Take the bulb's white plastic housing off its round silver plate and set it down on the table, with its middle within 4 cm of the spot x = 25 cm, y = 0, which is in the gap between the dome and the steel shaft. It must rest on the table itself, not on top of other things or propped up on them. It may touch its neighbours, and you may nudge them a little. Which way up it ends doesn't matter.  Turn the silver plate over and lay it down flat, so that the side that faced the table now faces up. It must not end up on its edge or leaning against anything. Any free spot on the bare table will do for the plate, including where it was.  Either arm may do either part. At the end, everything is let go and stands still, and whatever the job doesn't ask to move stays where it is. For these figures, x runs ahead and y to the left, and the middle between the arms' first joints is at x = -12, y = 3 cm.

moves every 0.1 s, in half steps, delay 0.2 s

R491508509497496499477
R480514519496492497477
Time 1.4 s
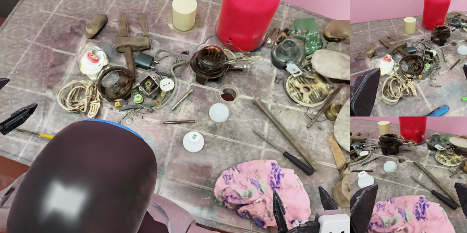C567 R558645272492527596600504507083e524654217 L425626315563529572575499434082e406646260

R457532539490484494487
R438544555484476490500e492494488
R419558571480468487500e502494490
R407564579479462488500
R403564585480460487500
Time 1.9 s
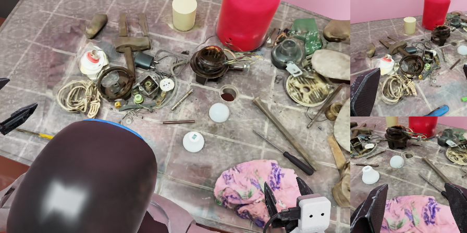C567 R551651279484534593599502517060e524654217 L425626315563529572575499434082e406646260

R404566582478462486500
R410564575476462487500
R416562565477462489500
R430556552475464490500
R439552543475464490500
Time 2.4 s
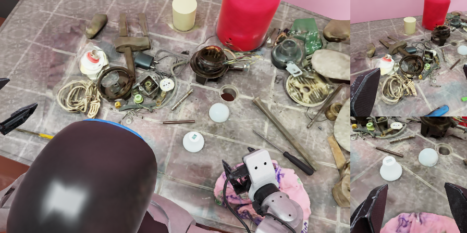C567 R530665298461551577588497547060e531654224 L425626315563529572575499434082e406646260

R451540533476466487500
R461534526477468489500
R474524515480472490500
R484518508483476493500
R491510504488484495500
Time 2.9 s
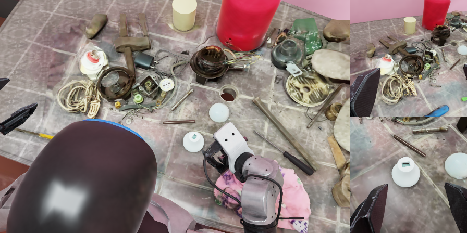C567 R520673306449566556574500567060e540653237 L425626315563529572575499434082e406646260

R494504505494490496500
R496500506
R501498506
R503494505
R501492506
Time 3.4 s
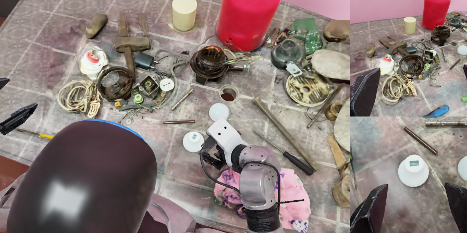C567 R519675306447570547569503573060e542652242 L425626315563529572575499434082e406646260

R502492508
R502492508
R502492508
R502492508
R502492508
R503492505
R502494504
R502494504
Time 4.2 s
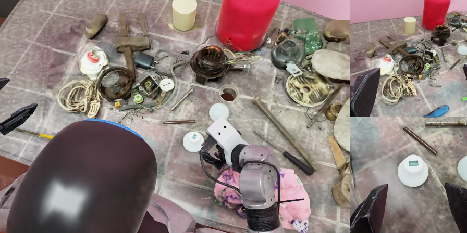C567 R519675306447570547569503573060e542652242 L425626315563529572575499434082e406646260

R502494504
R502494504
R502494504
R502494504
R502496504
R501496502
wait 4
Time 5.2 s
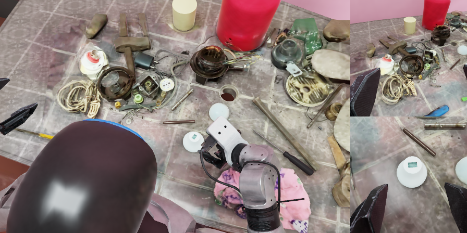C567 R519675306447570548568502573060e542652242 L425626315563529572575499434082e406646260

R493508508500500500494
R483516515500500500494
R469532524500500500492
R460542528500500500494
R464542526
R471538523
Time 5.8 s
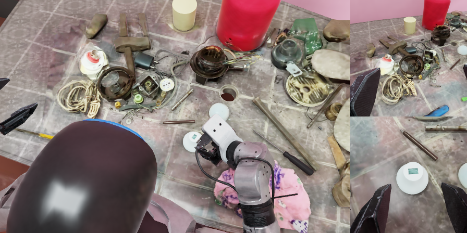C567 R515678310447570548568502573050e540653245 L425626315563529572575499434082e406646260

R480528514
R485520510
R489512505
R489508505
R491504504500498500494
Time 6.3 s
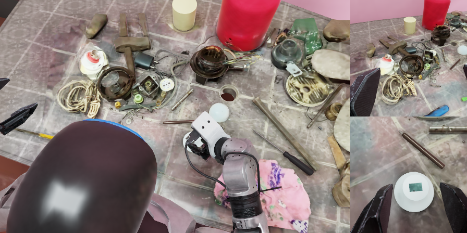C567 R511683313447570548569502573050e537655247 L425626315563529572575499434082e406646260

R493502504500498500494
R494502501500498500488
R494502501500500500488
R494502501501500502488
R494502501499500503488
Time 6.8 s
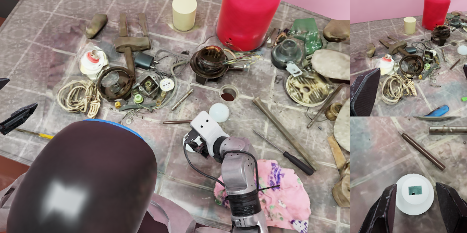C567 R511684313448570548568501573035e537655248 L425626315563529572575499434082e406646260

R493502499499498503488
R495502498499498503488
R496500500500500500494
R497502499500500500494
R495502498498500501494
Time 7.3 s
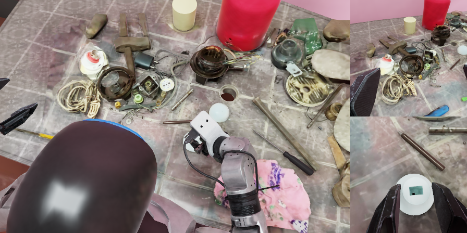C567 R511684314448570548568501573032e537655248 L425626315563529572575499434082e406646260

R495500498499498503504
R495500498
R496502500
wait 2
R496502500
R496502500
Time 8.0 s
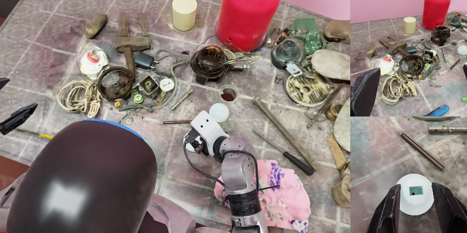C567 R511684314448570548568501573032e537655249 L425626315563529572575499434082e406646260

R496502497
R496502497
R495502498
R496502497
R496502497
R495502498
R496502497
R495502498
R495502498
R495502498
R495502498
R495502498
R496502497
R496502497
R496502497
R496502497
R496502497
R497484499
R497466499
R499448530
R501442557
R507464588
R509490600
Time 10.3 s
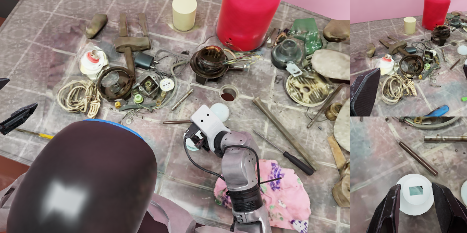C567 R511676319448570549568499573032e537653255 L425626315563529572575499434082e406646260

R509516596
R509532587
R506548553
R502554528
R500542509
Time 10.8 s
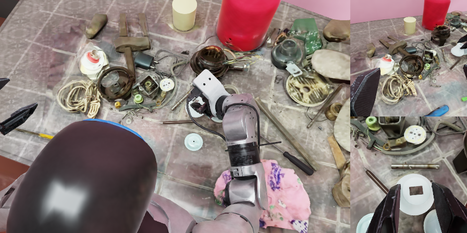C567 R512677337447571547568502573032e535647270 L425626315563529572575499434082e406646260

R498526505
R497514504
R495508504
R496508502
R497506499
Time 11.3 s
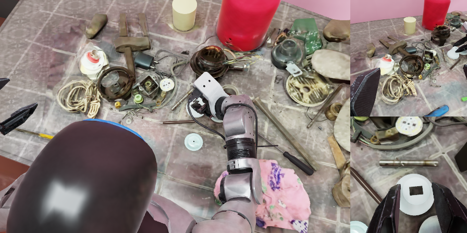C567 R513684339447570548568501573032e533647272 L425626315563529572575499434082e406646260

R498506496
R498506496
R498506496
R498506496
R498506496
R498506496
R496506497497500499529
R499506498497500499529
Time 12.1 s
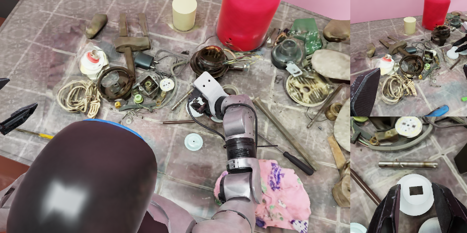C567 R513684339447570548568501573032e533647272 L425626315563529572575499434082e406646260

R498502501500500500520
R498492505
R496490506
R496490506
R497490508
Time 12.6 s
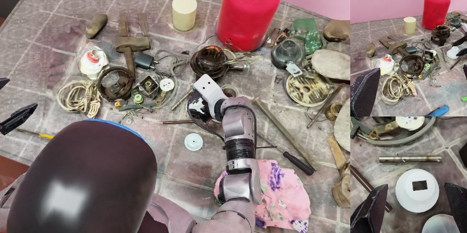C567 R513686338448571546569503572060e533647272 L425626315563529572575499434082e406646260

R498474505503496496500
R500458504501494493500
R500436473491484478500
R499424443485476465500
R493452408478470455500
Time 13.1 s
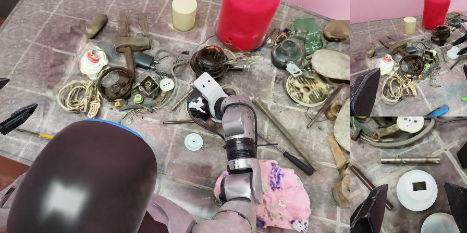C567 R513683338449573545568503573060e534646272 L425626315563529572575499434082e406646260

R481484387475468452500
R482520395474468451500
R488536412473468449500
R496546451474470451500
R503550474474470451500
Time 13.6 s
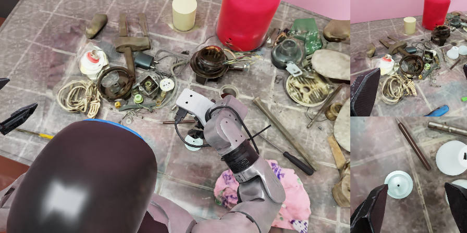C567 R511680316472595517548498588060e540641272 L425626315563529572575499434082e406646260

R507542492478478460500e472468547
R511528499484482468500e475470541
R508518498489492483500
R504514500494496492500
R503504505
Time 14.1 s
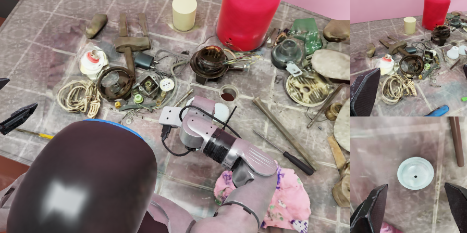C567 R511688311498600498532502595060e536636279 L425626315563529572575499434082e406646260

R502498508
R501494511
R501492511
R501492511
R501492511
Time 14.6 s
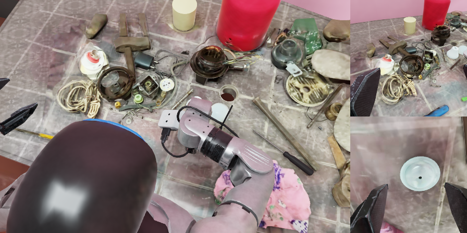C567 R512689311499600496532504595060e535636280 L425626315563529572575499434082e406646260

R501492511
R499492512
R499492512
R499492512
R501492511
R501492511
R500494509
R499494507
R499494507
R499494507
R499494507
R499494507
R499496507
R500496504
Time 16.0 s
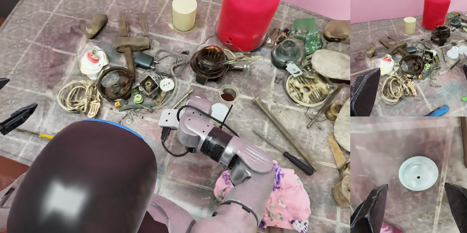C567 R512689311499600497532503595060e535636280 L425626315563529572575499434082e406646260

R500498504
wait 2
R501512502
R501524502
R501528502
R504524503
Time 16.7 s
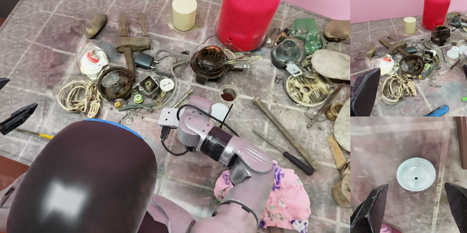C567 R511689312499600498531503595060e535636280 L425626315563529572575499434082e406646260

R504518503
R503514501
R502512499
R501512497
R500512496500500500495
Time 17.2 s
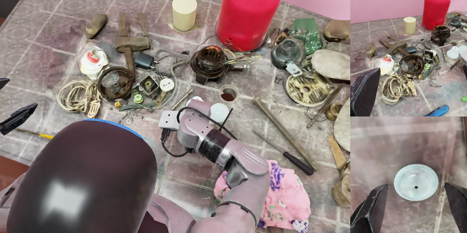C567 R511694312499600498532502595060e534639279 L425626315563529572575499434082e406646260

R500512496502500499495
R499512494
R498510492
R498510492
R500510491
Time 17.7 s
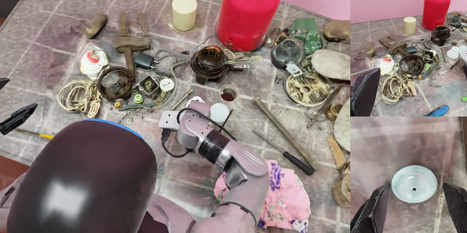C567 R512694313499600499532501595056e533639279 L425626315563529572575499434082e406646260

R500510491
R498510492
R498510492
R498510492
R500512491496500502495
R500512491496500500495
R498512492497500499495
R500512491497500499495
R499512489497498499495
R500512491497498499495
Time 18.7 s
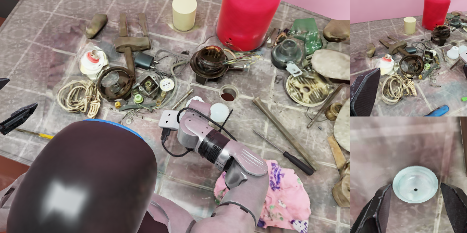C567 R511694313499600499533501595050e533639279 L425626315563529572575499434082e406646260

R500512491497498499495
R500512491497498499495
R499512489497498499508
R500512491
R500512491
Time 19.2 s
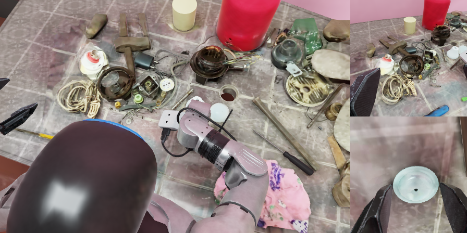C567 R511694313499600499532501595050e533639279 L425626315563529572575499434082e406646260

R499512489
R500504496
R500496500
R502486499
R502476499
R501454506501500502500
R500438513503500501500
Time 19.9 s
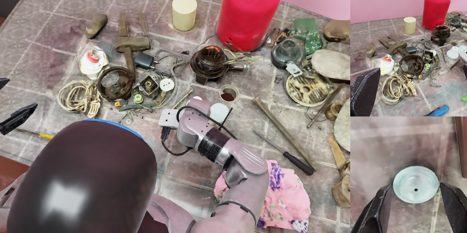C567 R511693314499600500531500595050e533638280 L425626315563529572575499434082e406646260

R501430530504500500500
R502434541504500500500
R507456561505502502500
R509478573e468462529
R508494581504502503500e455468531
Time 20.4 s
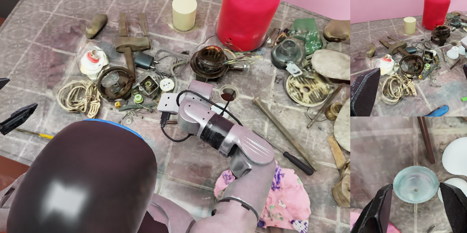C567 R512678322500600505531496595050e532629285 L425626315563529572575499434082e406646260

R513500581504502500500
R514516560504502500500
R518524547505504497500
R515522526506504499500
R511516514506502499500
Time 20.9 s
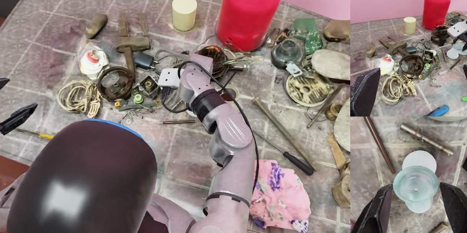C567 R512679337499600508531493595050e523625290 L425626315563529572575499434082e406646260

R512510505
R509512500
R507506501
R507504501
R506502499
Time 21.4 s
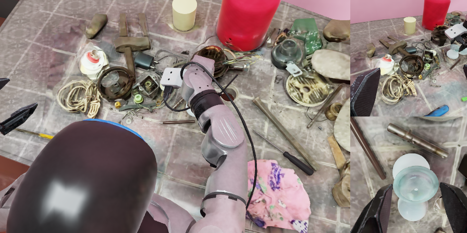C567 R513682338498599511532491594050e521626290 L425626315563529572575499434082e406646260

R504500500
R504500500
R506502499
R506502499
R506502499
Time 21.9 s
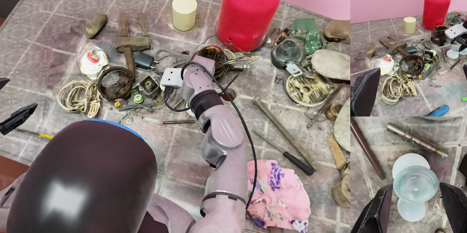C567 R513682338498599511532491594050e521626290 L425626315563529572575499434082e406646260

R506502499
R506500499
R506500499
R506502499
R506502499
R506502499
R506502499
R506500499
R504500500
R504500500
R504500498
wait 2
R506502499
R506502499
R504502500
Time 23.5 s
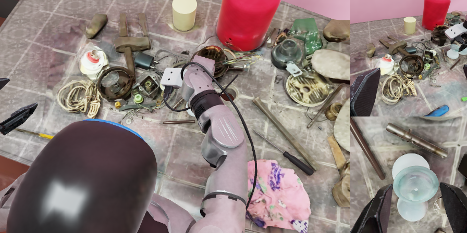C567 R513682338498599511532490594050e521626290 L425626315563529572575499434082e406646260

hold
hold
hold
hold
R502500499501500497514
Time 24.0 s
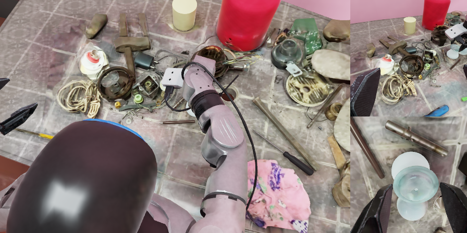C567 R513682338498599511532490594050e521626290 L425626315563529572575499434082e406646260

R502500499501500497508
hold
hold
hold
hold
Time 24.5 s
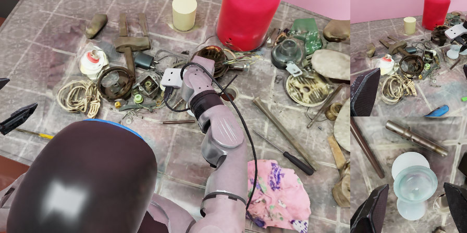C567 R513682338499599511532490594058e521626290 L425626315563529572575499434082e406646260

hold
R500506500
R501510502
R503514501
R500516500
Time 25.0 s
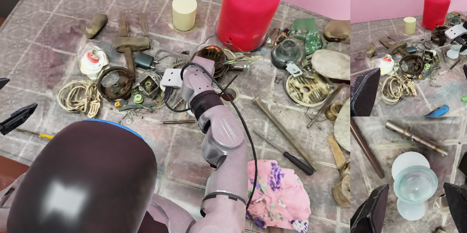C567 R514683338500599511532490594058e520626290 L425626315563529572575499434082e406645260

R500510500499500503494 Le497494484
R498504501499500503494 Le497494484
R498500501501500502488 L504498498
R497500499500500500488 L502496499
R496500500500500500488
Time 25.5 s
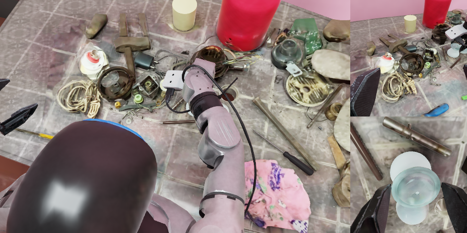C567 R514685339499599511532490594050e519627290 L425627315563530572576499435082e405645258

R498500501500500500494
R498500501500500500494
R498500501500500500494
R498500501500500500504
R498490501 L513504500498504496494
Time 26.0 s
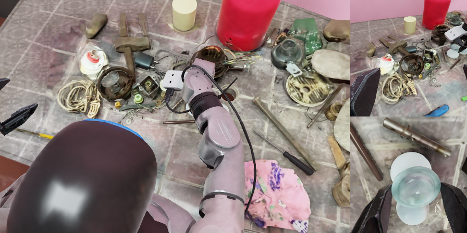C567 R514685339499599511532490594049e520627290 L425627315563529572576499434082e406645258

R497478499 L524510499495506494494
R492454493504496507500 L556524495489514486488
R485434487509494514500 L582534491483522479488
R465424466522488532500 L608546489476530474492e528536531
R440424445533482549500 L620552486473534471500e533538526
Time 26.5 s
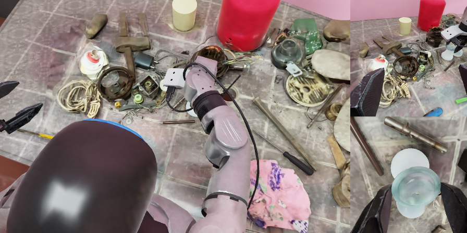C567 R516678338498599514532487594049e527627287 L431629315569526567571490431068e408648261

R429418432543476561500 L631554481469540468500
R417408436551472568500 L633552482471540468500
R426406445557474570500 L631552481471542468500
R434404452559474571500 L628550480473542468500
R446408462561476570500 L615544484476540469500
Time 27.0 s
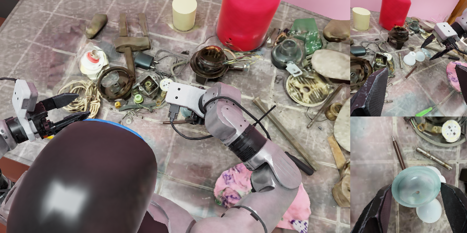C567 R505667322457584533527477594049e545634270 L456640313588517544547459422066e417657266

R454412465561476570500 L605538487476538469500e530516494
R464422471561476570500 L590530487478538468500e518508500
R470430475560476569500e456562432 L580524486477538467500
R480444481557478566500e445558460 L564516489479536466500
R489456481553480563500 L552510488480536468500
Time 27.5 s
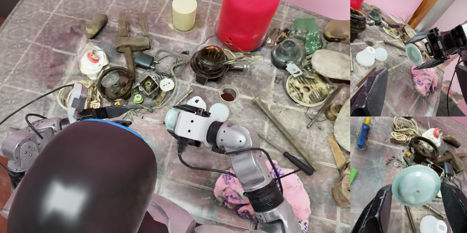C567 R495655313418534545530458586049e546648251 L476649311598500518514436424066e425662266

R499472485543484552500 L537506489483530475500
R500478487535486545500 L528502489488524479500
R503486488524490531500 L520496490493518486500
R501486488518494523500 L516494492497514488500
R502492490511498513500 L513492494501510493500
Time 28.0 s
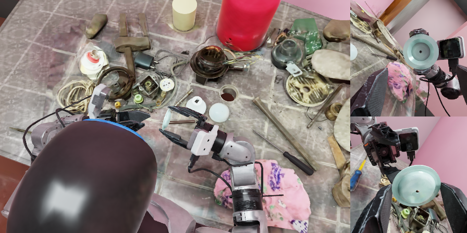C567 R493649311408489538538446575049e536656248 L483652311599484502489426434066e428663269

R500492496506500508500 L510492493505506496500
R501494497 L508490494505504497500
R501492497 L508488494505504497500
R501492497 L507488492503504496500
R501492497 L507488492505504496500
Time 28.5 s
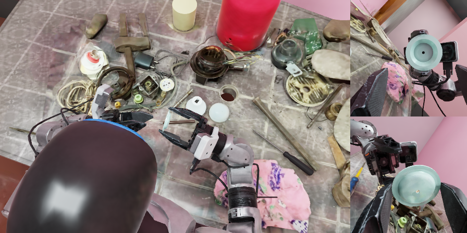C567 R493649310408484536539445574049e534657250 L484653311598482500487425435066e429663270

R501494497 L507488492505504496500
R501494497 L508488494505504497500
R501492497 L508488494504506498500
R501492497 L507488492504506498500
R498492496 L507488492504506498500
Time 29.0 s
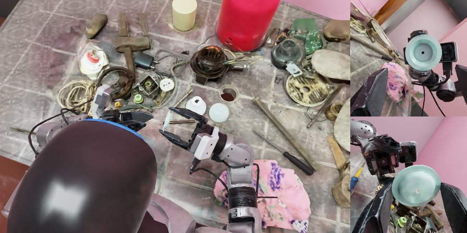C567 R493649310408484537539445574049e534657250 L484653311598482500486425435066e429663270

R498492496 L506488495505504497500
R500492496 L506488495505504497500
R501494497 L506488495505504497500
R501494497 L505488493505504497500
R501494497 L505488493505504497500
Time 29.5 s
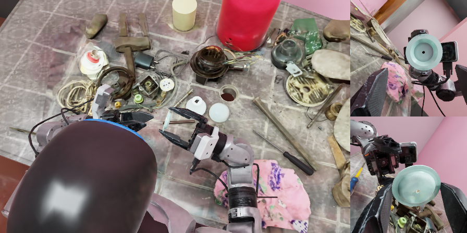C567 R493649310408484536539445574049e534657250 L484653311598482500486425435066e429663270

R501494497 L505488493505504497500
R501494497 L508488494505504497500
R501494497 L506488495505504497500
R501494497 L506490495504504498500
R501494497 L506490495504504498500
R499494498 L506490495503504496500
R499496498 L506490495503504496500
R499498498 L506490495
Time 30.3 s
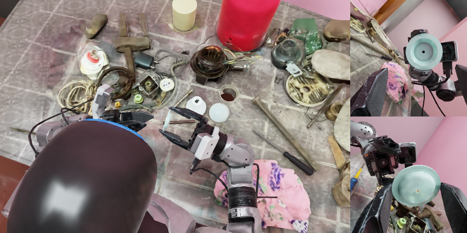C567 R493649310408483536540445573049e534657250 L484653311598482500486425435066e429663270

L506490495
L521484492
L533480490
L546480489
L550482489
L542486491
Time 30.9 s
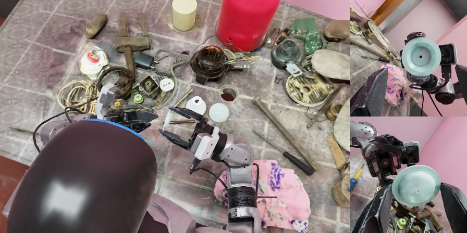C567 R493648310409482536540445573049e534657250 L489650310598480499485426434066e432664271

L530490494
L520494495
L515494495
L511496495502502499495
L506496495502502499495
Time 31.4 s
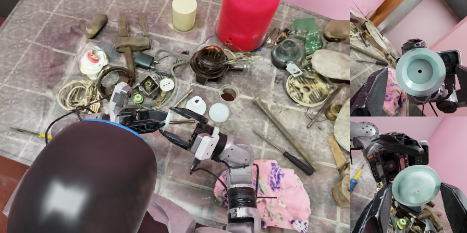C567 R493648310409482536540445573049e534657250 L494649310598481499485426434066e437665272

L505496496502502499493
L505498496
L505498496
L505498496
L503498496
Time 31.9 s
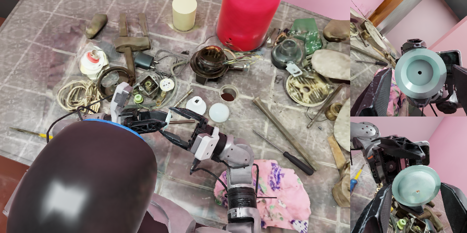C567 R493648310409482536540445573049e534657250 L495648309598481499485426434057e437665272

L503498496
L503498496503502501495
L504498498503502501495
L504498498500502500492
L503498496500502500492
L503498496500502500492
L503498496500502500492
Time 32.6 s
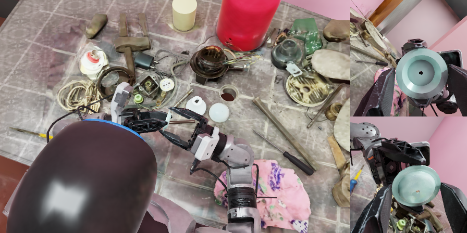C567 R493648310409482536540445573049e534657250 L495648309598481499485426434050e437665272

L503496496502502499495
L503496496502502499495
L503496496502502499506
L503496496
L503496496
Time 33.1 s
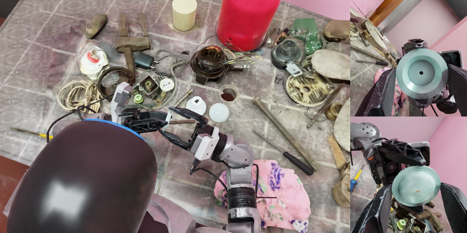C567 R493648310409482536540445573049e534657250 L495648309598481499485426434050e437665272

L503498496
L503496496
L503498496
L501498497
L501498497
hold
L501498497
L501498497
L501498497
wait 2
R500500500499500498517
R499500498499500498517
R498498496502498499512
R497494495 L500502504
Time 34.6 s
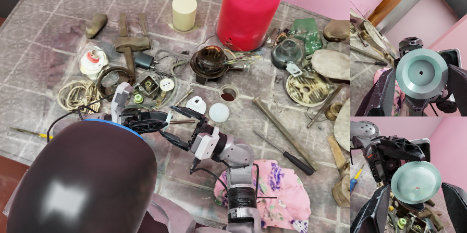C567 R493649310409483537540446574059e534657249 L495648309598481497484427433050e437665272

R498494496 L500502504
R498492496 L500502504
R498492496
R498492496
R498492496
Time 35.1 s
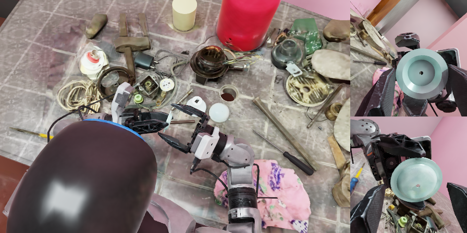C567 R493649310409483537540446574065e534657249 L496648309598481497484427433050e437665272

R511496490503500501500
R526500485498502501500
R562506472493510499500 L506516504506504508500
R591508462491514500500 L513530505512508516500
R613502454487518500500 L532570507531518536500
R622490449487518502500 L546598508542526550500
R620484450487520500500 L558624510552534561500
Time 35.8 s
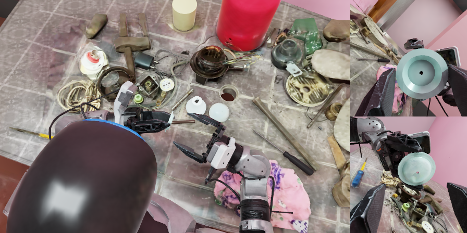C567 R507652304411488544544451575065e539653241 L498652310599489491487431429050e437663277

R613480454487520502500 L560636509557536566500
R599482461487520500500 L551636509557536568500
R591484467486520498500 L539630508560536569500
R572488474486520498500 L521614507560536569500
R561490479486522498500 L506602508561536570500
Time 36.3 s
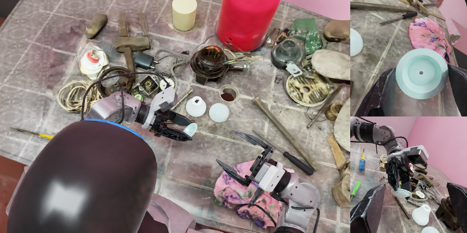C567 R529650294417495556553460575065e546646230 L510676312586542471489460409050e440657292

R542492486488520497500 L497580508559534567500
R531490491489516496500 L489564510558532565500
R521492497494512496500 L487542511549526554500
R518494496496508497500 L488528512542520544500
R513494498e509480496 L491518513527510527500
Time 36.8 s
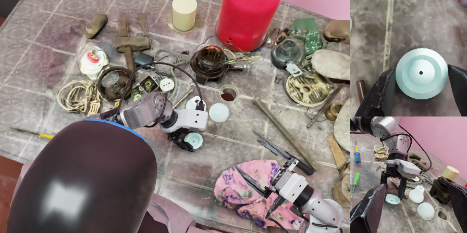C567 R537649291424502565561467572065e548640224 L512691311548585479472492404050e450650301

R511496499e510480497 L494510516516504514500
R508498498 L496508515509498505500
R508500498 L494512516506496504500
R508498498 L494510514505494502500
R508498498 L493510512504494503500
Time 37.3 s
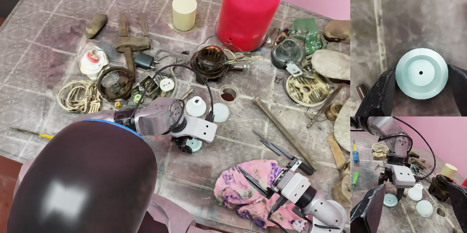C567 R538649291425503566562467572065e549638223 L512693311537592485465498406050e454647303

R508498498 L492508511502494504500
R508498498 L490510512502494504500
R508498498 L490510512502494504500
R508498498 L492508511502494504500
R508498498 L490510512502494504500
R505498497 L490510512502494504500
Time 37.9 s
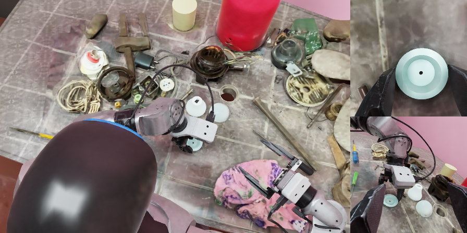C567 R538649291425503566562467571065e550637223 L512693312537592486465499406050e454647303

R504498498 L492508511502494504500
L492508511502494504500
L492508511502494504500
L492504511502494504514
L492500511502494504513
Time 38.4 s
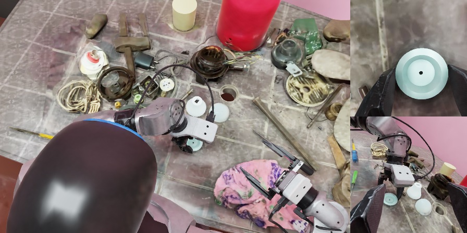C567 R538649290426503567563467571065e550637223 L512693312537592485465499406050e454647303

L490502512502492504509
L493502512504492503500
L495484512504494503500
L495466512504494503500
L482424513500496491500
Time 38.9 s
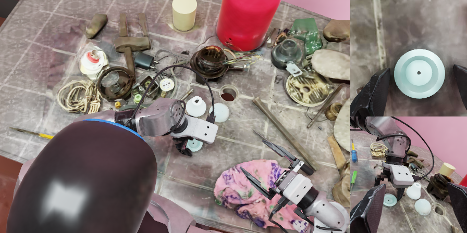C567 R539648290426503567563467571065e550637223 L512693311536592486466499406062e453646304

L477386511496498478500
L440378514491498464500
L415386508489498454500
L405404511491498449500
L423406506493502445500
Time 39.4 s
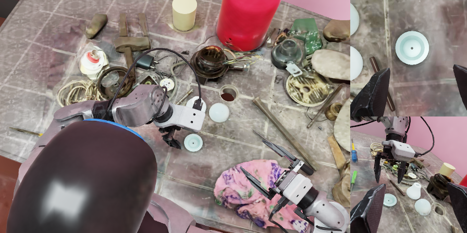C567 R539648290426503567563467571065e550637223 L502678312544588481468496405062e444643306

L448420512499502452500
L462436518502500463500
L483458520505500478500
L491476518506498490500
L497488517505496497500
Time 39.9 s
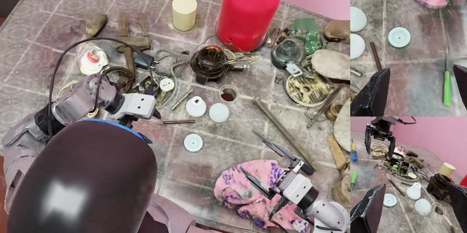C567 R539648290426503567563467571065e550637223 L486665312568568473466497406062e421645297

L496492515504494498500
L496492515504494498500
L496492515504494498500
L495494513504496500500
L495494513504496500500
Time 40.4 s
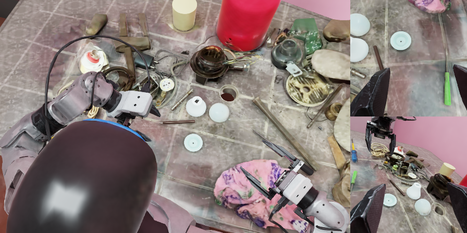C567 R539648290426503567563467571065e550637223 L486664312569567473466498406062e421645296

L496496511
L496496511
L496496511
L496496511
L496496511
L496496511
L498496510
L499498507
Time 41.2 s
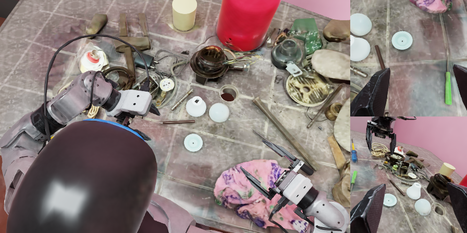C567 R539648290426503567563467571065e550637223 L486664313570567475467499406062e421645296

L498498505
hold
hold
hold
hold
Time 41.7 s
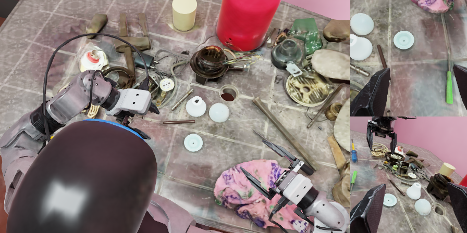C567 R539648290426503567563467571065e550637223 L486664313570567475467499406062e420645296

hold
hold
hold
hold
hold
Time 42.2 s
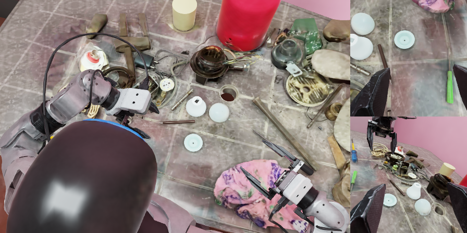C567 R539648290426503567563467571065e550637223 L486664314570567476467500405062e420644296

hold
hold
hold
hold
hold
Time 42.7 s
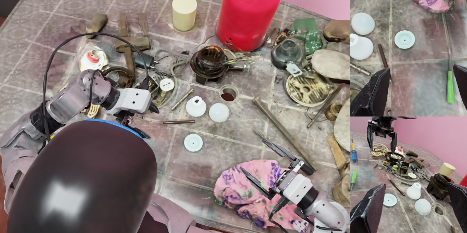C567 R539648290426503567563467571065e550637223 L486664314570567476467500405062e420644296

done
